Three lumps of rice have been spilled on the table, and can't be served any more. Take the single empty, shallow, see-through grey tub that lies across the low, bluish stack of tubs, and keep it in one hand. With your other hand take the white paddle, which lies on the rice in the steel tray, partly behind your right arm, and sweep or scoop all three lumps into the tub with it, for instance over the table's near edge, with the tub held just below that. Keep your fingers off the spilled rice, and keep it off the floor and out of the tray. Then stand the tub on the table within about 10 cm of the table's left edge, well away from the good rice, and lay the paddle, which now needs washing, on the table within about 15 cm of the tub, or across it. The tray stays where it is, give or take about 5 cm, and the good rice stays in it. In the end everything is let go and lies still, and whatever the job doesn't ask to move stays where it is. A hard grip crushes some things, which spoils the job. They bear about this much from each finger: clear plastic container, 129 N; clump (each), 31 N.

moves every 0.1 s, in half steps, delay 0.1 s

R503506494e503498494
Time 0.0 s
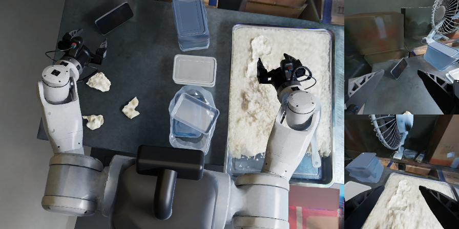C580 R580834355484557581598501519083e559797231 L435831374532555577592501461083e432798247

R514520474e509494475
R532540443499500496500e519486449
R550554412497502492500e528476425
R559560389497502492500e534464410
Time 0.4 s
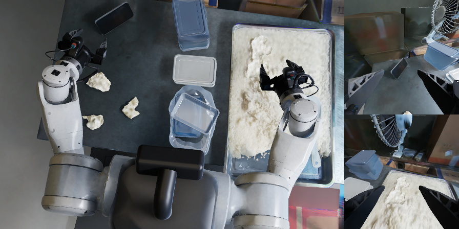C580 R585840346485556582598498519083e562793223 L435831374532555577592501461083e432798247

R567556371499502490500e540448399
R575548358499504490500e544434397
R578532354499504490500e547420401
R581516355501504490500e548410410
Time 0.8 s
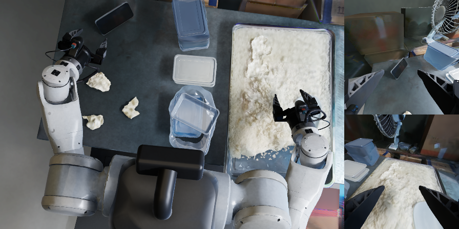C580 R599847321491555583598492516083e571781204 L435831374532555577592501461083e432798247

R578498364503504490500e550402422
R573486375503504490500e548400437
R568476394503504492500e544404453
R558472413503504494500e538414468
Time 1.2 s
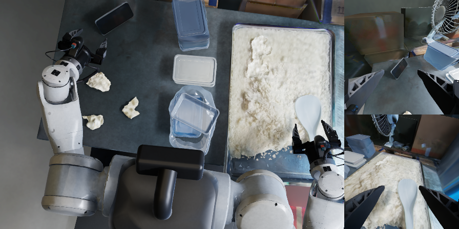C580 R614843297497551586598485513083e580764191 L435831374532555577592501461083e432798247

R549472433501504494500e531428479
R535476451501502494500e522444487
R520484471e513466494
R508496487e506486497
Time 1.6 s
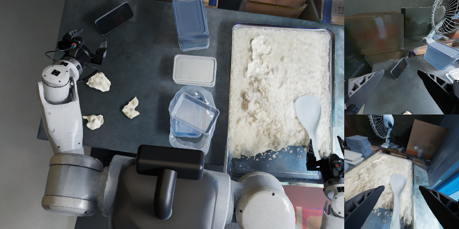C580 R621838287500549587598481511083e585752188 L435831374532555577592501461083e432798247

R504498497
R502498500
R502500500
hold
L502496502e498500500
L513488508504500497500e494500503
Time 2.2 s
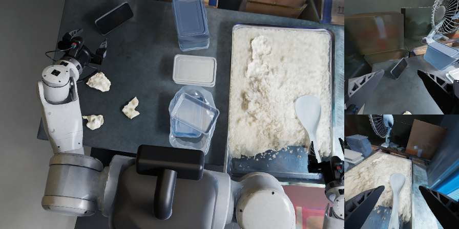C580 R622838287500549587598481511083e585751187 L435831374532555577592501462083e432798247

L527474516507502495500e488498504
L542466522507502495500e483498508
L554458525509502493500e479496511
L568454521509504491500e475494512
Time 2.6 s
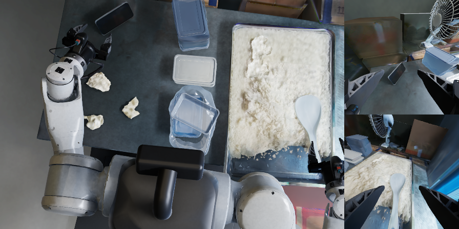C580 R622838287500549587598481511083e585751187 L443824378535549580592498461083e429797248

L577456515505504489500e471492512
L586460508502506488500e468492515
L594470495498508486500e466490515
L596484480492508487500e463488513
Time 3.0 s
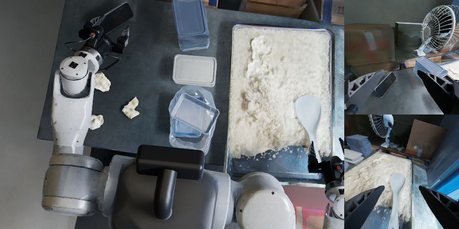C580 R622838287500549587598481511083e585751187 L462817379543544579590488458083e421795251

L598498466486508490500e463486513
L594514450481508491500e463484513
L590528435477510493500e463482513
L582542420473510498500e463482513
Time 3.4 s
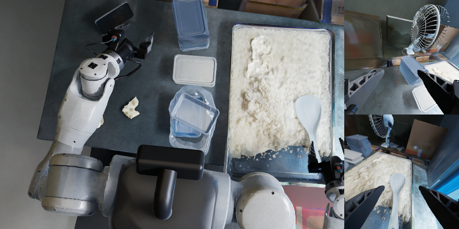C580 R622838287500549587598481511083e585751187 L479820370549551571587477456083e415792253

L573552405468512502500e463480513
L560560393466514505500e465480513
L545560389467512509500e467480511
L532562384465512513500e471482510
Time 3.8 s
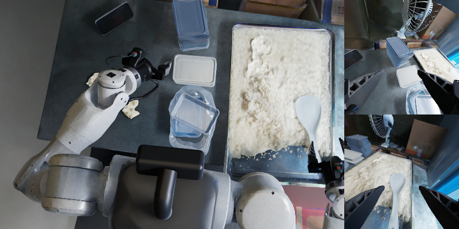C580 R622838287500549587598481511083e585751187 L491832348552568552584469457083e408788256

L520556386467514513500e475482510
L509550394471512512500e475482506
L501542405476510514500e478484505
L497532420481510511500e484488504
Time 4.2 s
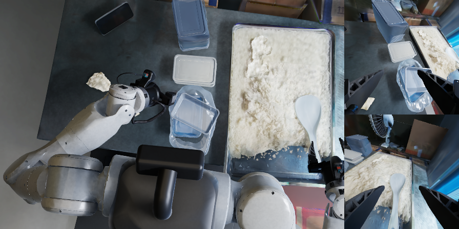C580 R622838287500549587598481511083e585751187 L494843326548582531584467457083e403785257

L496522442487508508500e488490502
L497514464491504505500e494494503
L500504486e498498502
hold
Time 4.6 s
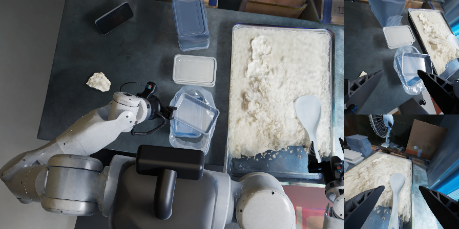C580 R622838287500549587598481511083e585751187 L493846318546586524584467456083e401783258

hold
hold
hold
R499524506500500500488 L506516497494504503481
R500548512500500500488 L514532496487506506481
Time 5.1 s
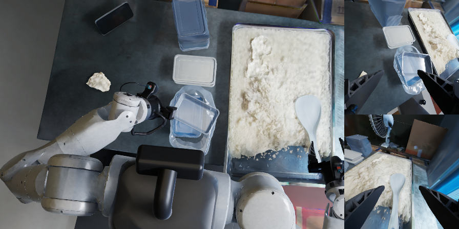C580 R622840287500549587598481511079e585753189 L494847318546586522583467456075e403784259

R498562514500498500480 L518542497483506506470
R496564517500498500486 L518544499483506506479e520504556
R496564517500500500480 L516544500485506506474e513496563
R498562516500500500487 L509542505489504508483
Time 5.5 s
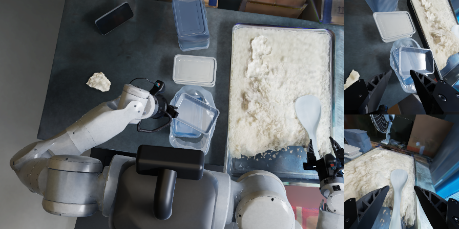C580 R621852290499549587597481512055e586761194 L498856317543590509583465456039e407786266

R499538510500500500493 L508524501492502503491
R499534506500500502490 L508520499496502501494e502492530
R497538506500498502491 L508520501496502501495e499488536
R497538505500500500495 L502520502
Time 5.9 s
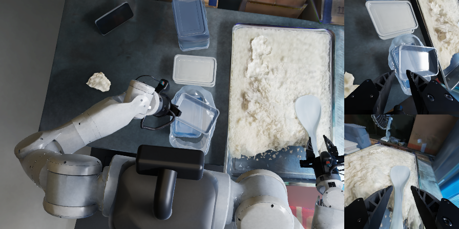C580 R621861292499549587597481512040e586768200 L500861317541591504582465456026e409786273

R501530504 L506518503
R502526502 L510516501e503494522
R502522500 L506514501e500490526
R498516498 L501510504
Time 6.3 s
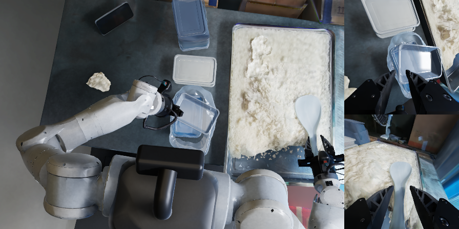C580 R622865293499549587597480512040e586772203 L501863317541591504582464456026e410785276

R498514498 L502510502
R498514500 L506510501
R500516498 L506510499e502494516
R500516498 L506510501e501492520
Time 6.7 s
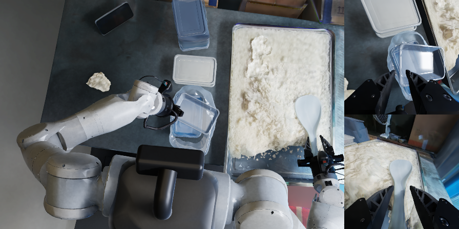C580 R623868293499549587597480512040e585774205 L502865317541591504582464456026e410784278

R500514498 L501510504
R496508501498498502460 L500506500500500500474
R496504499498498502460 L502502500500500500474
R500502498500500500473 L502502502500498500487
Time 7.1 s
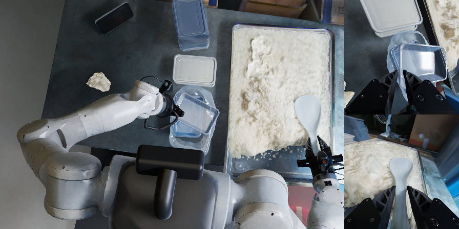C580 R622869293498549587597481513027e585775207 L502866317541591504582465456006e410784280

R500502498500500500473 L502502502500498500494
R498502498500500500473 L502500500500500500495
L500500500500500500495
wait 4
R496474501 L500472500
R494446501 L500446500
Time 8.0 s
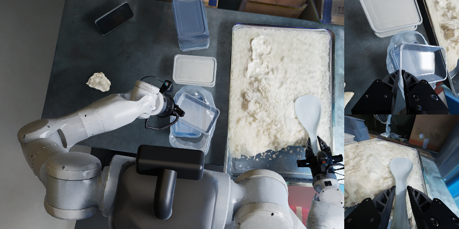C580 R622869292498549587597481512027e586773205 L502865317540591504583465456005e409783280

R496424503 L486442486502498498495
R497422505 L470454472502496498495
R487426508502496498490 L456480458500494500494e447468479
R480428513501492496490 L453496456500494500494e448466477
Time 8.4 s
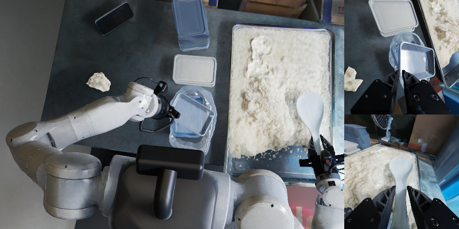C580 R620854293498549587597481513027e587764197 L496856313541591506584465459006e402779276

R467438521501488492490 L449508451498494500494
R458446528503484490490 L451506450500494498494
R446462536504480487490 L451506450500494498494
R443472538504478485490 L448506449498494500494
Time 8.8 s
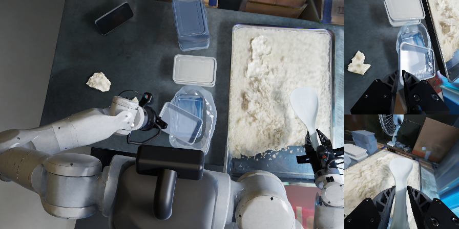C580 R612845297493549587594473523027e588758193 L485858304541591508586465463006e392771271

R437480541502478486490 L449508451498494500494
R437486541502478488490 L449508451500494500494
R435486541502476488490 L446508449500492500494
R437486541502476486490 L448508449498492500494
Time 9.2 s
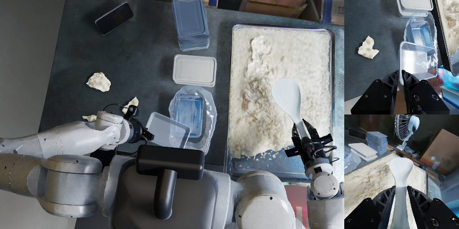C580 R599842305484550585586464537027e590757195 L474860294540591511588465468006e385763265

R435484543504476485490 L448508449498494500494
R437484543504478487490 L449508451498494500494
R437484543504478487490 L446508449498494500494
R435486543504476485490 L447506451500492500494
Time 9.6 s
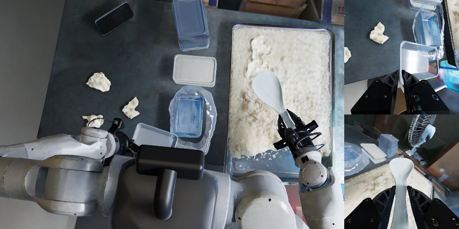C580 R587840312475550583574455550027e593758198 L463862285539591512590465473006e380753262

R435486541502476486490 L447508451498492500494
R435484541502476488490 L448508449498494500494
R435484541504476487490 L447508451500494500494
R435486539504476485490 L444508449498492500494
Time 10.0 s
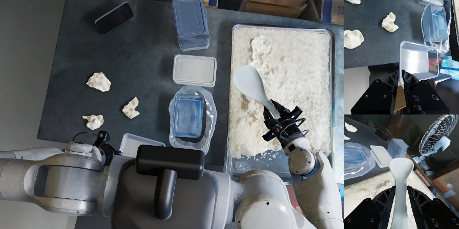C580 R574839320467553579560447560027e596760204 L452863276539591514591465478006e377745260

R433488538504476485490 L445510451498492500494
R433488538504474485490 L445510453500494500494
R432488536502474486490 L445520453500494502494
R432488536504474485490 L447528455498494502494
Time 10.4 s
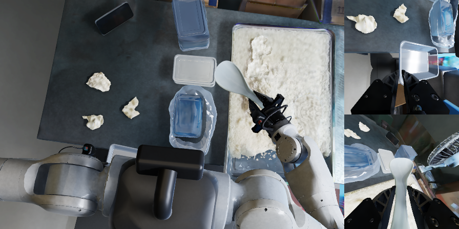C580 R561838326460556573542441569027e599764212 L441866267538591517592465483006e376741259

R432488534504474485490 L463546469
R432490534504474483490 L475560481498496500494
R432488534504474483490 L487568494
R432490532504472485490 L492570499
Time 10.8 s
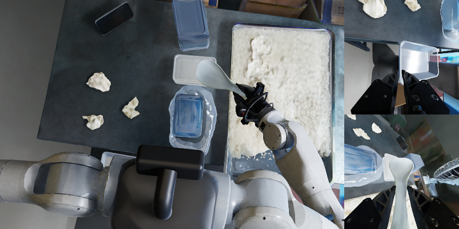C580 R548837332455561565520436574027e599769221 L436877262537591517592465486006e377747257

R430490532504472485490 L497570505
R431492530504474483490 L497570506
R431492530504474483490 L497542506
R429494528504472485490 L495516505
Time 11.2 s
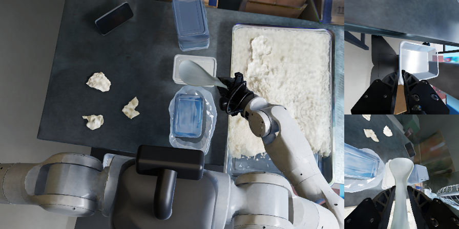C580 R534837337450566557497434575027e597775231 L436889262537591516593465486006e380757255

R431496528504472483490 L499502504
R431496524504472483490
R431496524504472483490 L503500504
R430498522503472481490 L503500504
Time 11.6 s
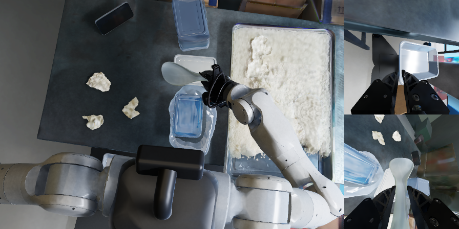C580 R520837341448571547474434571027e592781243 L435890262537592516593465486006e381758255

R428498522504470483490
R428498520504470483490
R432500522503472481490
R430500520501470482490
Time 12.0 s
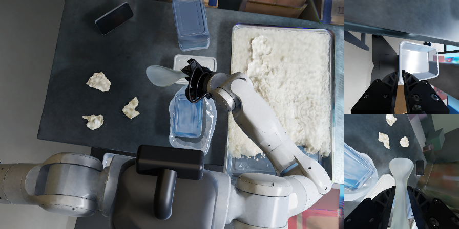C580 R506838345450578538451438561027e584785257 L435890263537591517593465486006e381758255

R432502520501470482490
R432500522503472481490
R432502520503472481490
R432502520504470483490
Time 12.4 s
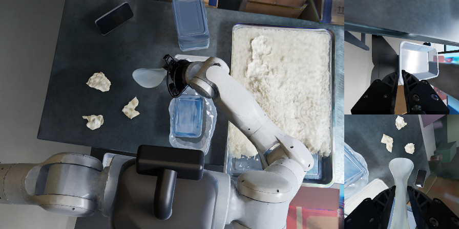C580 R491839348454584529431446548027e574786270 L435890263537591517593465486006e381758255

R462500513503482490490
R469500510501486490490
R465504511500484488490
R455498512503482490490
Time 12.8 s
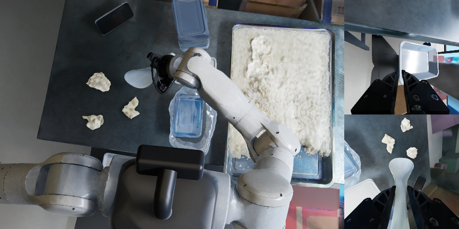C580 R482839351457587523421451537027e566785278 L435890263537591517593465486006e381758255

R477500509501490492490
R483502506501492494490
R483502506501492494490
R480500505501492496490
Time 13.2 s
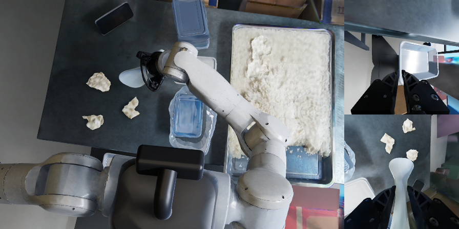C580 R477839352460589521416455531027e560784283 L435890263537591517593465486006e381758255

R485500506499492496490
R488502504499494496490
R488498504501494496490
R488500504501494496490
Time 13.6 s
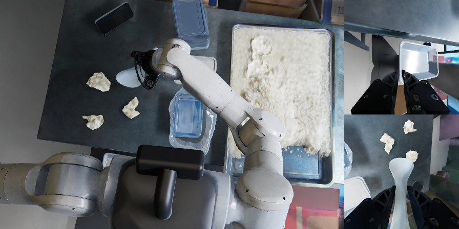C580 R475840352462590519413458526027e557782286 L435890263537591517593465486006e381758255

R487500506499494496490
R492500503
hold
hold
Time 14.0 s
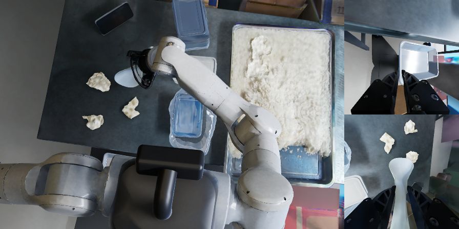C580 R473840353463591518412459524027e554781288 L435890263537591517593465486006e381758255

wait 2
R498522502500492500490 L499500506500502486495
R494544503500482500490 L496500515498502472494
R494554503500482500490 L484504516499500480494
R494552503502482500490 L487506510499500490494
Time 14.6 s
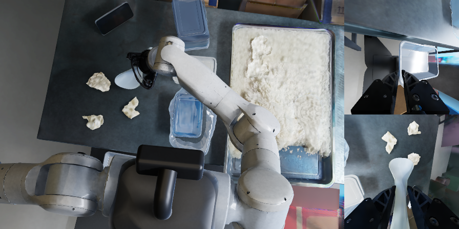C580 R471846354461591515410459515027e553781288 L435889265550585515587452485006e381758255

R498536498500490498490 L496502503
R499522494 L496502503
R496508484
R496504474
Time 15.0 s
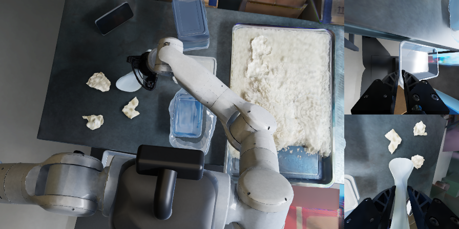C580 R471851352461591513409459511027e552781288 L435890265551585515586450486006e381758255

R497502464
R496502460
R493502449
R494500440
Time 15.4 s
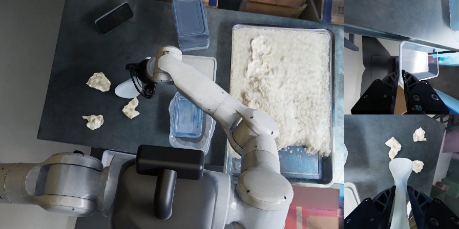C580 R470852343461591513409460511027e555785283 L435890265551585515586450486006e381758255

R491502433
R493502432
R494502456
R497502462
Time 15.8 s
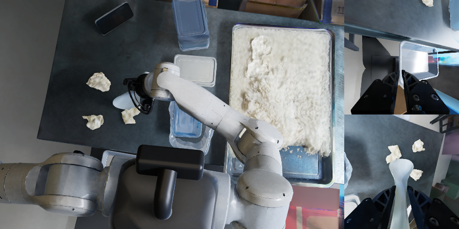C580 R468852333461591513409459511027e558788278 L435890265551585515586450486006e381758255

R498502460
R496502454
R498502472
R499502478
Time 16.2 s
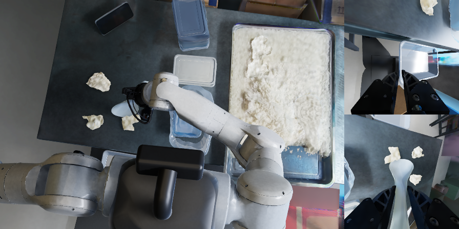C580 R467851327461591513409459511027e559789275 L435890265551585515586450486006e381758255

R499502480
R499502476
R501502480
R502502484
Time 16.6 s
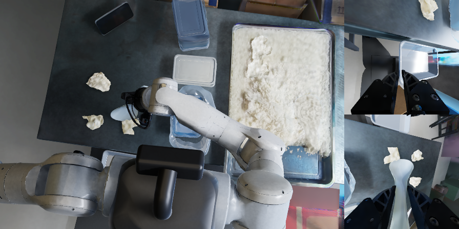C580 R467851323461591513409459511027e559790273 L435890265551585515586450486006e381758255

R500502484
R500502484
R500502484
R503502490
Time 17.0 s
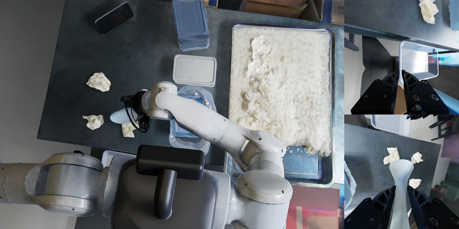C580 R466851321461591513409459511027e560790272 L435890265551585515586450486006e381758255

R503502495
hold
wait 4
R521502505500514500490 L500500500
R538500511500528500490 L498500500
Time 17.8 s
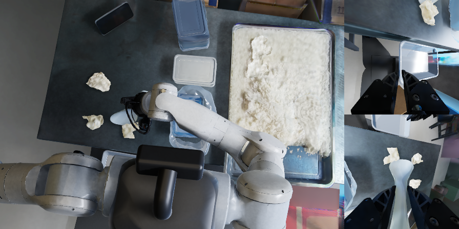C580 R468851320461591515410459515027e561791270 L435890265551585515586450486006e381758255

R549500515500532500490
R547498516500532502490
R547496516500534500490
R545496516500534500490
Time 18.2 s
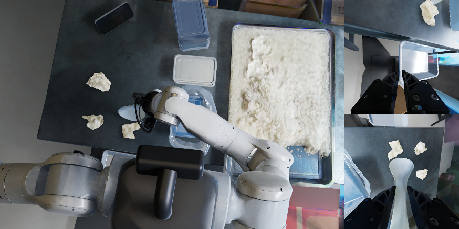C580 R478852323466591523416460536027e565792265 L435890265551585515586450486006e381758255

R536496509500530502490
R531498504500526502490
R509500489500512500490
R493500477
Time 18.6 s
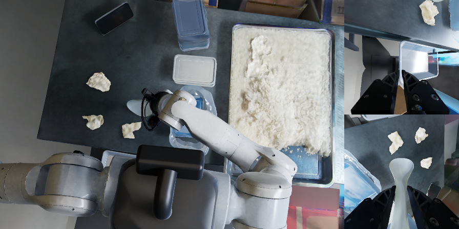C580 R484852324471591529423460550027e567793260 L435890265551584515586450486006e381758255

R481500466
R478500459
R473498449
R469496440
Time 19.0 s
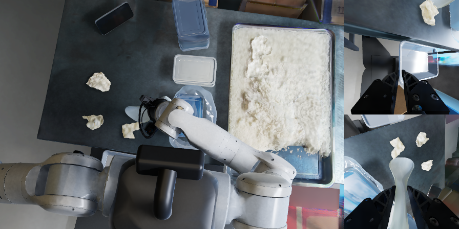C580 R482852317472591530423460550027e566794256 L435890265551585515586450486006e381758255

R465498434499500504490
R465498434497500505490
R465502436491496505490
R465504438487494508490
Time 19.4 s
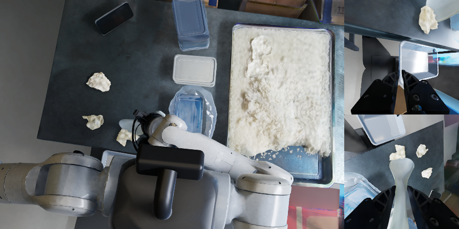C580 R476853304470592526424460551027e565795251 L435890265551585515586450486006e381758255

R464504446487490506490
R459504451487482506490
R458504459489478506490e486502518
R461504467490476503490
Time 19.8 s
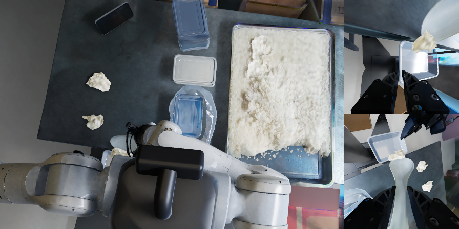C580 R469854293464592513420462546027e563796250 L435890265551585515586450486006e381758255

R476480501504486499490
R494458529516496498490
R494446543518500499490
R490446546514500498490
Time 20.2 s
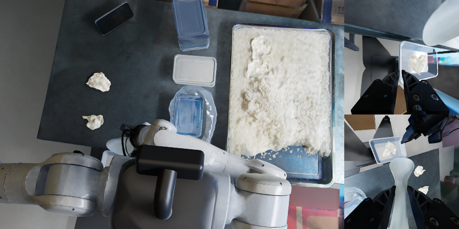C580 R467849296465592517416461539027e561796255 L435890265551585515586450486006e381758255

R483450551512500500490
R478452556510500501490
R474464558508496499490
R468472559506494501490e472488556
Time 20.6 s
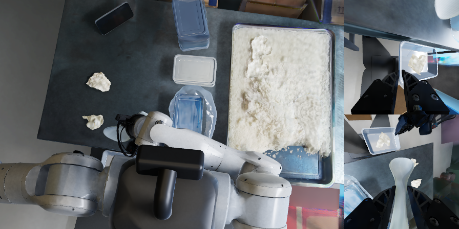C580 R463840306466591522415460535027e556795261 L435890265551585515586450486006e381758255

R466486559504494501490e472484556
R460492558504492499490
R457496556502492500490
R458496558500492502490
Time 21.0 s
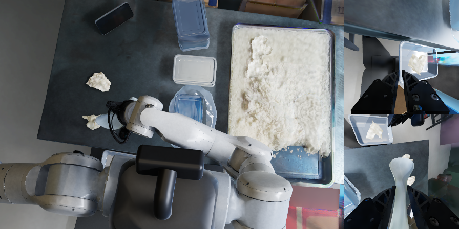C580 R456839316464591521414459530027e550792271 L435890265551585515586450486006e381758255

R460498558500492500490
R459498556502492500490
R473496536e481480535
R478498531500496500490e484480532
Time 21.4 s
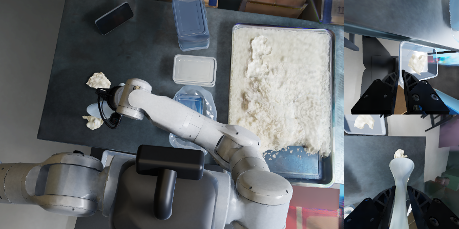C580 R448839326463591519412459525027e542789278 L435890265551585515586450486006e381758255

R474498534500494500490
R474496534502494502490
R483496523
R486496516
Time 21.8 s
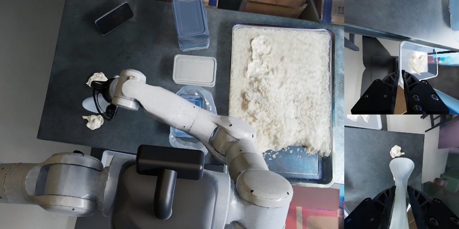C580 R445840331463591518411459522027e539786282 L435890265551585515586450486006e381758255

R482494517500498500490
R482494519
R486494516500498502490
R488496514
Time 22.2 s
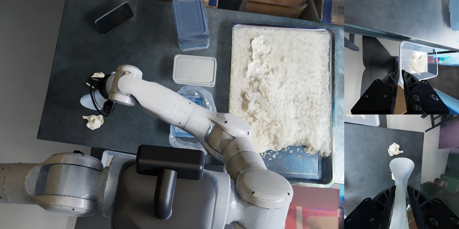C580 R443840333463591517411460521027e536784284 L435890265551585515586450486006e381758255

R488496514500498502490e492486517
R486494514e493484519
R490494514502496500490
R491496505
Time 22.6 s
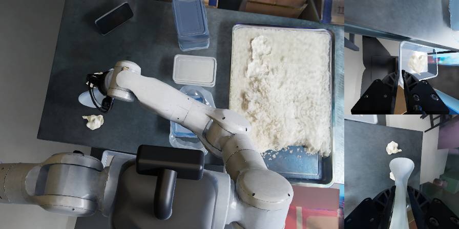C580 R441840336462591517411459520027e535782286 L435890265551585515586450486006e381758255

R494496501
R494496501
R494496501
R494494501
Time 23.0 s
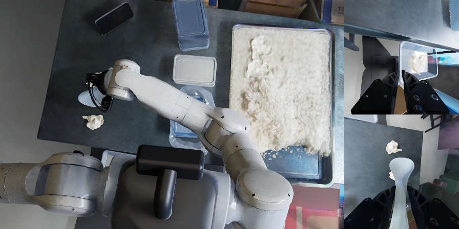C580 R441840336462591517411459520027e535782287 L435890265551585515586450486006e381758255

R496496501
hold
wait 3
R496522501500496498490 L478500503
R492546503502492498490 L459500508502500498495
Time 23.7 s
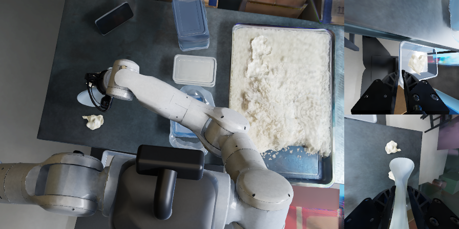C580 R440841336461591516411459518027e533782287 L434890265552584515585449486006e381758255

R497558505501492496490 L441502510
R499558504499492494490 L441502508
R500540498 L441500508
R503524494 L441502510500498500495
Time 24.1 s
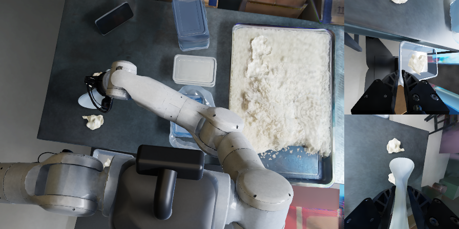C580 R439851336463592515409461513027e531781287 L423889267553584515585449485006e380757256

R501512480 L443502510
R502508469 L443502508
R503504461 L464502505
R504502457 L484502502
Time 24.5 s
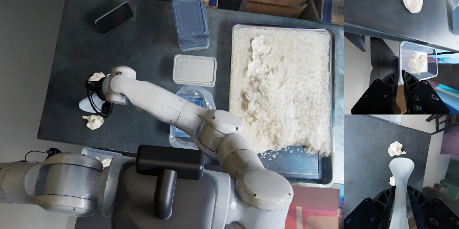C580 R438852331463592515409461513027e532783285 L414890268553583516585449486006e380756256

R504502443
R503502433
R502502425
R502502425
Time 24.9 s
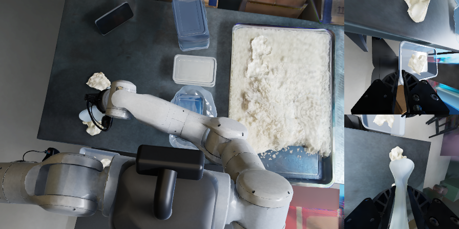C580 R439851318463592515409461513027e536787279 L414890268553583516585449486006e380756256

R502502425
R502502425
R502504431496500501490
R503506435
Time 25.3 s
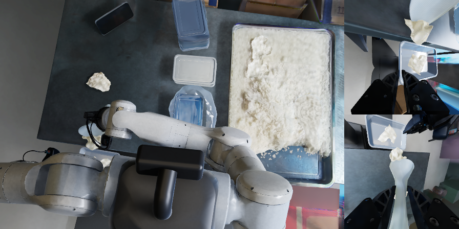C580 R439851305463592514409461513027e538790274 L414890268553583516585449486006e380756256

R504506441494500499490
R504506441492500499490
R506486487500500500490
R512466525506500499490
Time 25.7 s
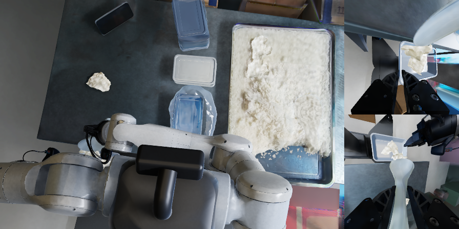C580 R439851296463592511409461514027e539792272 L413890268553584516585449486006e380756256

R509454553508502499490
R508456557
R503458562
R501460564502500502490
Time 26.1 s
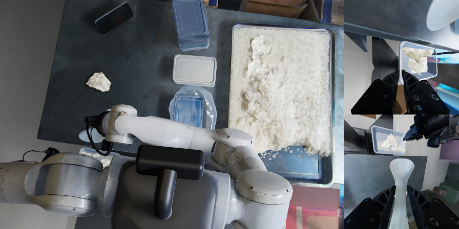C580 R440843307463592514409461513027e540790276 L413890268553584516585449486006e380756256

R504472570504500501490
R504482572506502501490e503478536
R504490574508502503490e505478534
R507496576510502503490
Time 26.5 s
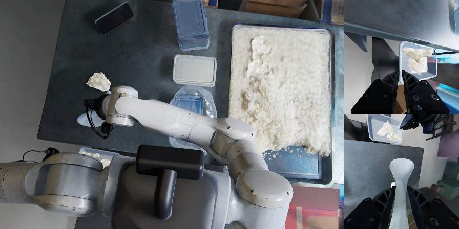C580 R440838321461590518409459511027e539786282 L414890268553584516585449486006e380756256

R508502574508502503490
R509502576508502503490
R507498576508502503490
R506498574508502503490
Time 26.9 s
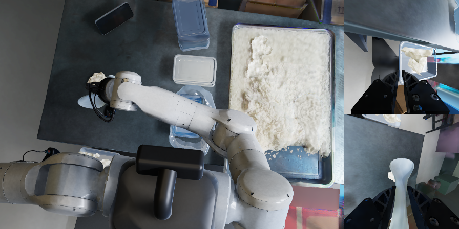C580 R441838337459588524411456509027e539782287 L414890268553584516585449486006e380756256

R506498574510502503490
R508500574510502501490
R508500574508502501490
R506500574508502503490
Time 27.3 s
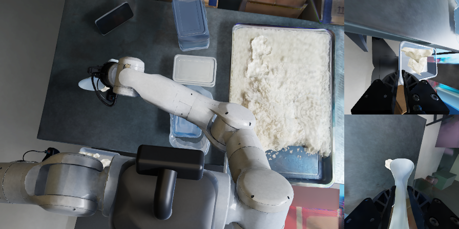C580 R442838349457586529412454506027e538779291 L414890268553584516585449486006e380756256

R507500548
R508500539504500499490
R502498542504500501490
R507498548506502501490
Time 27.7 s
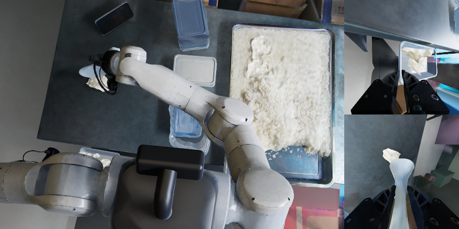C580 R442838359456584532412452505027e536776293 L414890268553584516585449486006e380756256

R506500529
R505500523
R501498522502500502490
R503498524
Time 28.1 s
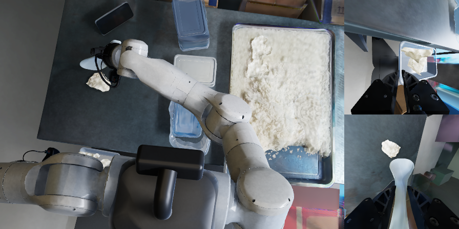C580 R443838364455583534413452504027e534774295 L414890268553584516585449486006e380756256

R505500520502502500490
R503500518
R500500516504500501490
R502500516
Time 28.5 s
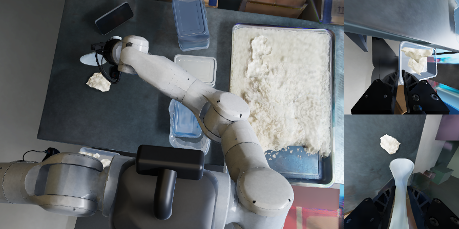C580 R443838367455582535413451503027e533773296 L414890268553583516585449486006e380756256

R504500516
R503500510
R501500504
hold
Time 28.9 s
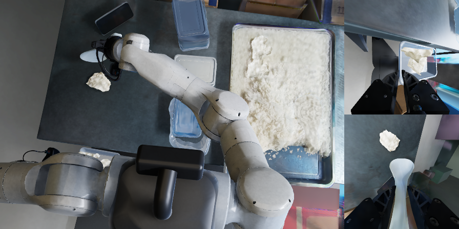C580 R443838369455582536413451503027e532772296 L414890268553583516585449486006e380756256

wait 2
R500520502496502501490 L492500501502498500495
R498542502492502501490 L486498502
R501554504490502501490 L480498499
R503556504490502501490 L480498501500498500495
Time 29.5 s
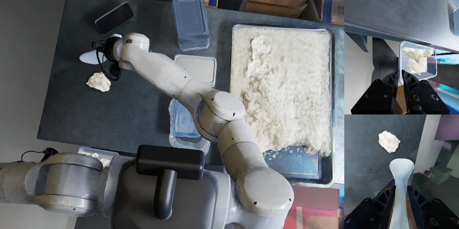C580 R442844369454582533414449505027e528771296 L412889268553583517585448486006e380756256

R502542500494502497490 L478498501
R501528496497502492490 L482498501
R497512482493500493490 L488500500
R502508471485498496490 L492500499
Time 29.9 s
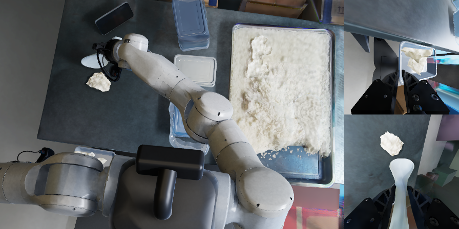C580 R442851368457585529412453508027e522769295 L409889269553583517585449487006e380756256

R500504458481498493490
R499506450480498489490
R497506438483496492490
R503508433485498494490
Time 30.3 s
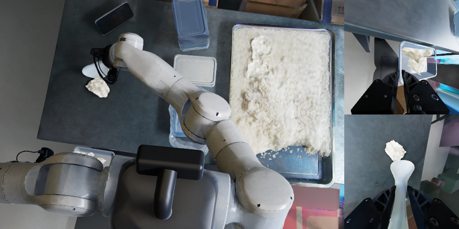C580 R441851358461591517410459512027e522770294 L409889269553583517585449487006e380756256

R507508432492500497490
R504506431
R506506428
R506506426496498501490e544530482
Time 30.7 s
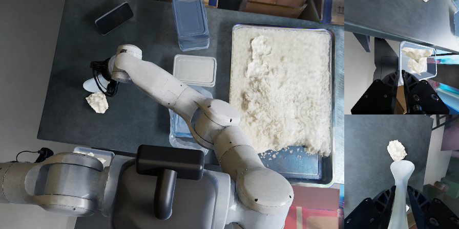C580 R442851345463592514409461514027e529777291 L408889269553583517585449487006e380756256

R504506455e527514494
R505504463
R509504460
R506504457
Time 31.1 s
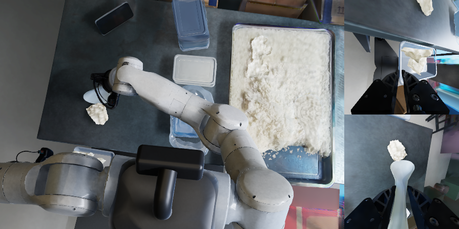C580 R443851337462592513409461514027e534780288 L408889269553583517585449487006e380756256

R504504471
R503504477
R505504477
R505504477
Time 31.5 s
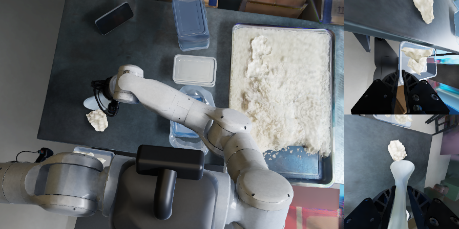C580 R443851332462592513409461514027e537783286 L408889269553583517585449487006e380756256

R505504481
R506504483
R504504483
R504504483
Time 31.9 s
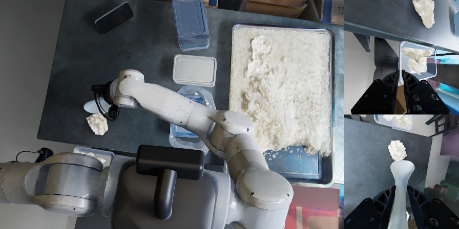C580 R444851329462592513409460514027e538784285 L408889269553583517585449487006e380756256

R504504485
R505504489
R503504494
R504504497
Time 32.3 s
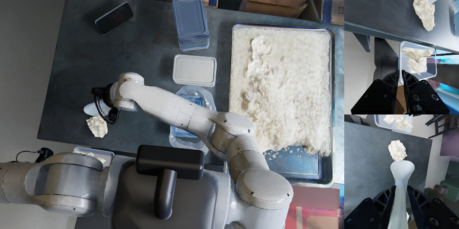C580 R444851327462592513409460514027e539784284 L408889269553583517585449487006e380756256

R504504497
R504504497
R504504497
R504504497
R504504497
R504504497
R504504497
R504504499
R502502500
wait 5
L488500502502500498495
L476500503
R500502474496498499490 L468502504
R499502448494496497490 L471500506
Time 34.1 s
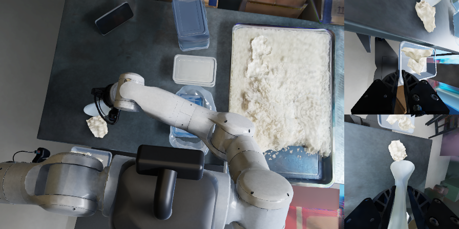C580 R444851326463592512409461514027e539785283 L404889269554582518584448487006e380756255

R496502430494496499490 L473500506
R496500428494496499490 L475500508
R496496430 L487502506
R495492432 L497502505
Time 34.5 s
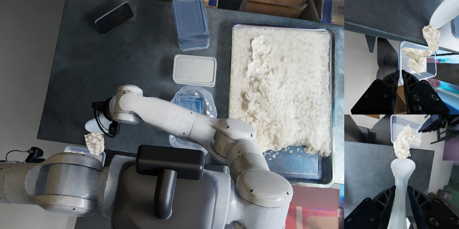C580 R445853311465594507407465514027e541788279 L399889270553583518585448487006e381757255

R493490436
R492490443
R492490447
R493490449
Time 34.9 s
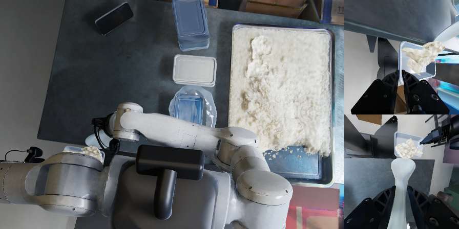C580 R446853299466594507407465513027e544790275 L400889270554583518584448487006e381757255

R494470487
R496452527
R495440553503502506490
R496438555503502506490
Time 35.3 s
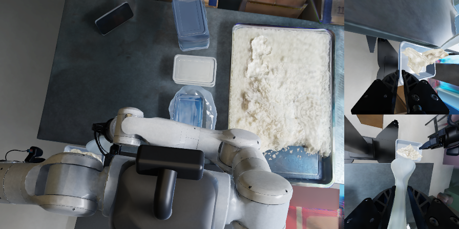C580 R447848299466594506407465513027e545790275 L400889270554583518584448487006e381757255

R493456537503500506490
R493458533503500506490
R492456529e503480534
R491452536e503476538
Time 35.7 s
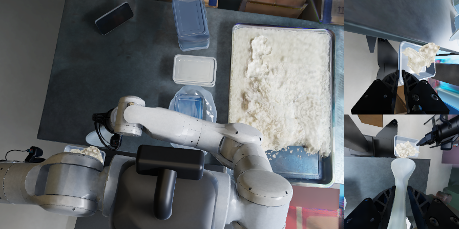C580 R447841305465594505408465514027e545788279 L400889270554582518584448487006e381757255

R493466525
R493472519
R493472519
R493470521e504478530
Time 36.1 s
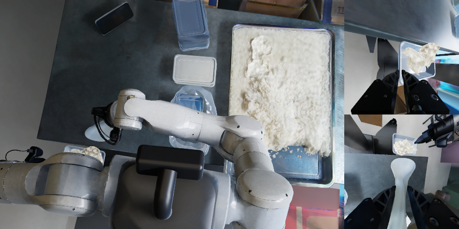C580 R448838308465594506407465513027e546785284 L400889270554582518584448487006e381757255

R490472518e504476532
R495476519
R494478515
R494476515
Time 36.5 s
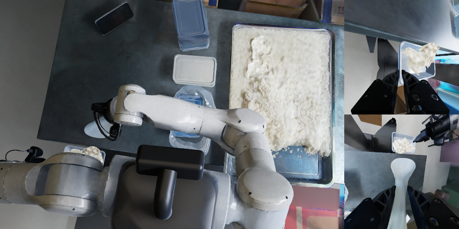C580 R448835310465593506407464513027e547782288 L400889270554582518584448487006e381757255

R492476515e504478526
R491480511e503480524
R493486511
R490488503
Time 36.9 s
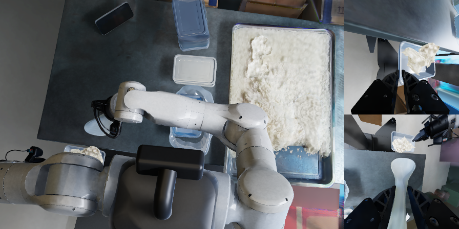C580 R448834312465593506408464513027e547780290 L400889270554582518584448487006e381757255

R490488503
R490488503
R490488503
R492490503
R494492503
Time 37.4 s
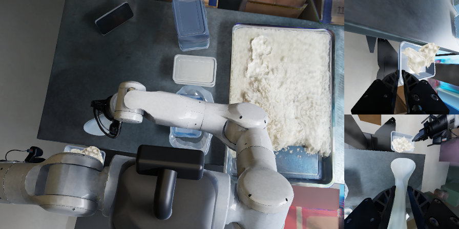C580 R448833312464593507408463513027e547780290 L400889270554582518584448487006e381757255

R496494501
R496498501
R498498500
hold
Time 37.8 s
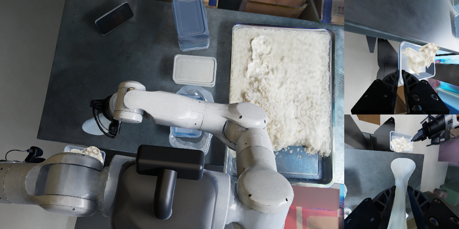C580 R447832312463593507408463513027e547780290 L400889270554582518584448487006e381757255

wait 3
R501512506493512505490 L491488491501498496495
R500522512485524510490 L481474482503498494495
R504532516479530511490 L471466480
R504530514480530513490 L472462486
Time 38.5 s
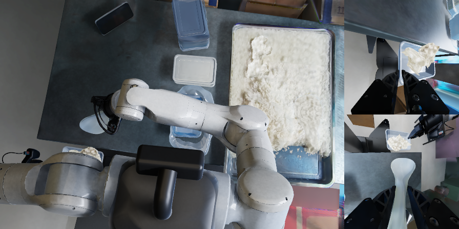C580 R446835314458591504413459528027e548782287 L397885268556581520583446487006e380754255

R504532514480530513490 L481458493
R504532514480530513490e511516478 L483458496
R504532516480530513490e509516479 L484458498
R506532515482530513490 L484458498
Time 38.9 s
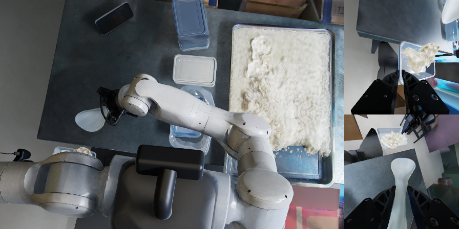C580 R446840317450586502426456552027e550786283 L393876268556581520583446487006e377747257

R504532514480530513490 L481462507
R504532512480528513490 L480466515
R504532516480530513490 L484478529
R504534514480530513490 L488488542
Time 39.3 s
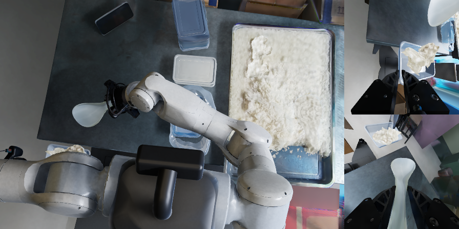C580 R446846321441581501444458571027e550789277 L389870271556581519583446487006e376741258

R504534514480530513490 L490498546
R504532512480530513490 L488502546
R500530512480530513490 L490504546
R500530512480528513490 L490502546
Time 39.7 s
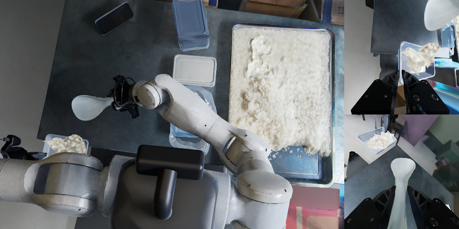C580 R447852324434575504465465587027e549792272 L388870281556581519583446487006e376742259

R500530512480528513490 L488502546
R500530514480530513490 L491502548
R500530512480530513490 L491504548
R502530512480530513490 L488504546
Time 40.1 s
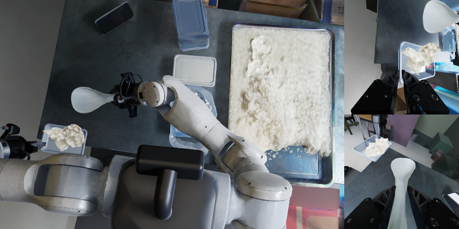C580 R447857327428569508487475596027e546794267 L386871290556581519583446487006e377745260

R502530512480530515490 L488504546
R500530512480530515490 L489502548
R499534510480528513490 L490502546
R497534510480528513490 L488504544
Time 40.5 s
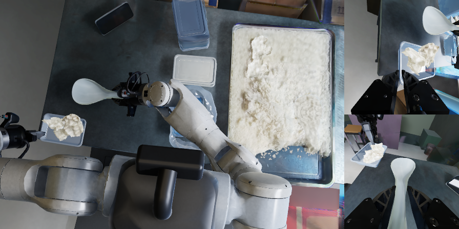C580 R447862331424563515510489599027e542795264 L385871299556581519583446487006e379750262

R495542505482526513490 L489512536
R492550499484524512490 L490516530
R488552490487516506490 L492518517
R488548486492508503490 L493518511
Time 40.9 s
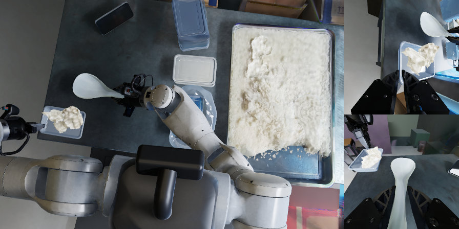C580 R445871331422559521527501596027e536795262 L384875305556580520583446486006e381756264

R490526489 L494510503
R495522493 L496508499
R489522493 L495512497
R488524490 L500512498
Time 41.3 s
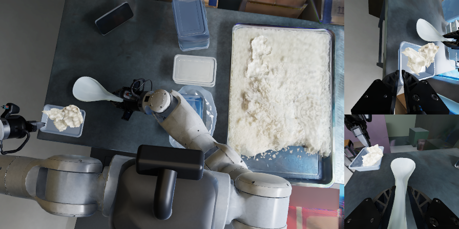C580 R443877330422558521528503596027e533794264 L384877306556580520583446487006e383759264

R495514493 L496506499
R495512495 L496504499
R493512495 L498506498
R493514493 L500506498
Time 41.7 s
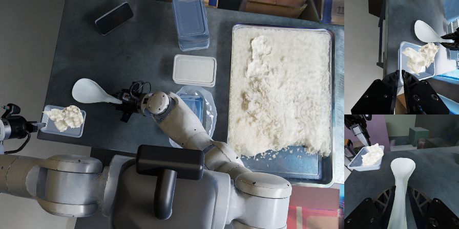C580 R442879329422558521528503596027e530793265 L384878306556581520583446487006e384761265

R495512493 L498506498
R495514491 L498506498
R497516490 L498506498
R497512492 L498504498
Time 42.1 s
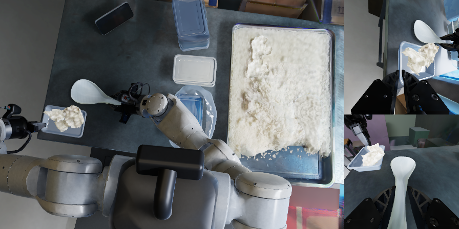C580 R441881328421558521528503596027e528792267 L384880306556581520583446487006e385763265

R499506496
R499504496
R499502496
R499502496
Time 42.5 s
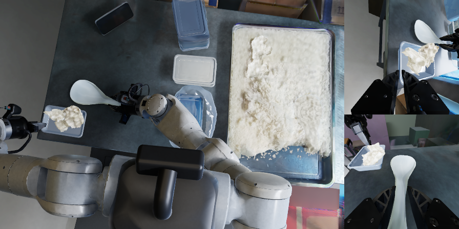C580 R441882327422558521528503596027e527792267 L383880306556581520583446487006e385763265

R499502496
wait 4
R500500500500500500515 L500500500500500500514
R500498502500500500515 L500500500500500500507
R506474503500500500513 L485478494
R513450504 L470458490
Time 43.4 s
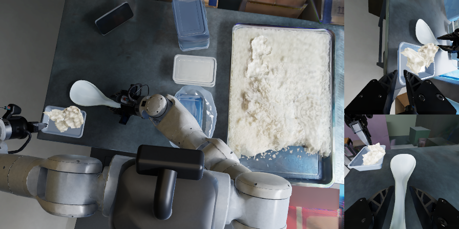C580 R442881328422559520528503596040e530793265 L383878305556580520583445487013e384761265

R517436506502500502506 L462448487
R517432506502500502506 L468448488
R525434505502500502516 L472444486502500498515
R529436506500500502514 L476442487502498500515
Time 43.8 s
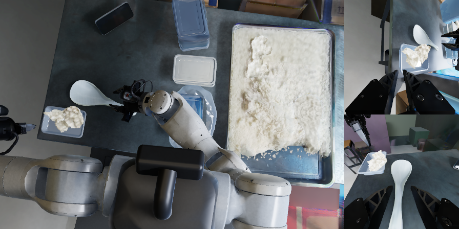C580 R446868328422559521527503596051e538796258 L375867303556580520583446486018e379751263

R531440508500500500519 L482442486500500500535
R529442508502500502513 L486442486500500500527
R517466506502500502507 L497468490500500498515
R506488503 L501494494
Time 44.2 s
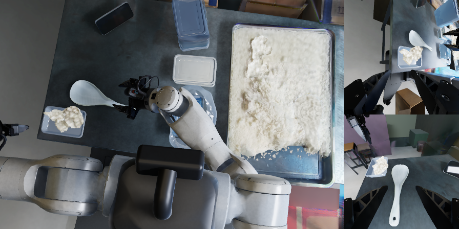C580 R451859329422559521527502596069e544798255 L371856301556580521583446487053e376742262

L506502497
hold
hold
hold
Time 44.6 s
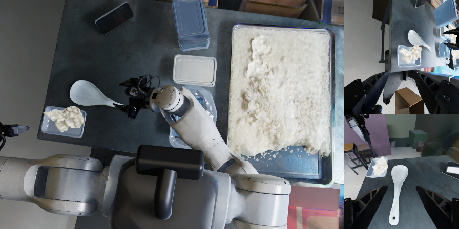C580 R451858329422559521527502596069e545798254 L372857300556580520583445486053e376741262

hold
hold
hold
hold
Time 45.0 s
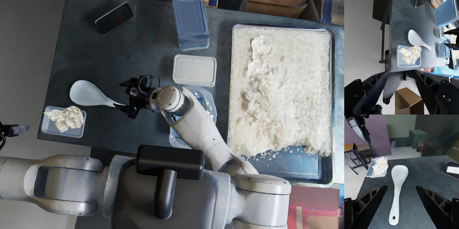C580 R451858329422559521527502596069e545798254 L372857300556580520583445487053e376741262

hold
hold
hold
hold
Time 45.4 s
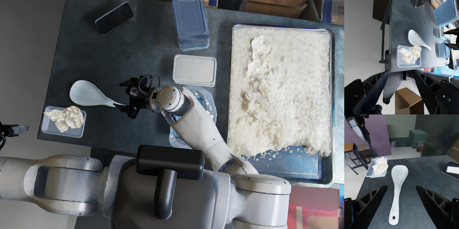C580 R451858329422559521527502596069e545798254 L372857300556580520583445487053e376741262

hold
hold
hold
hold
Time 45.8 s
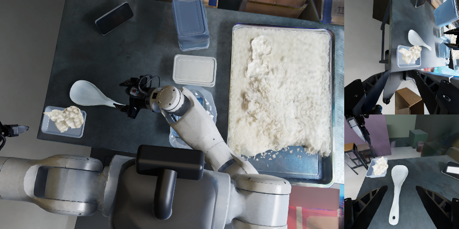C580 R451858329422559521527502596069e545798254 L372857300556580520583445487053e376741262

done
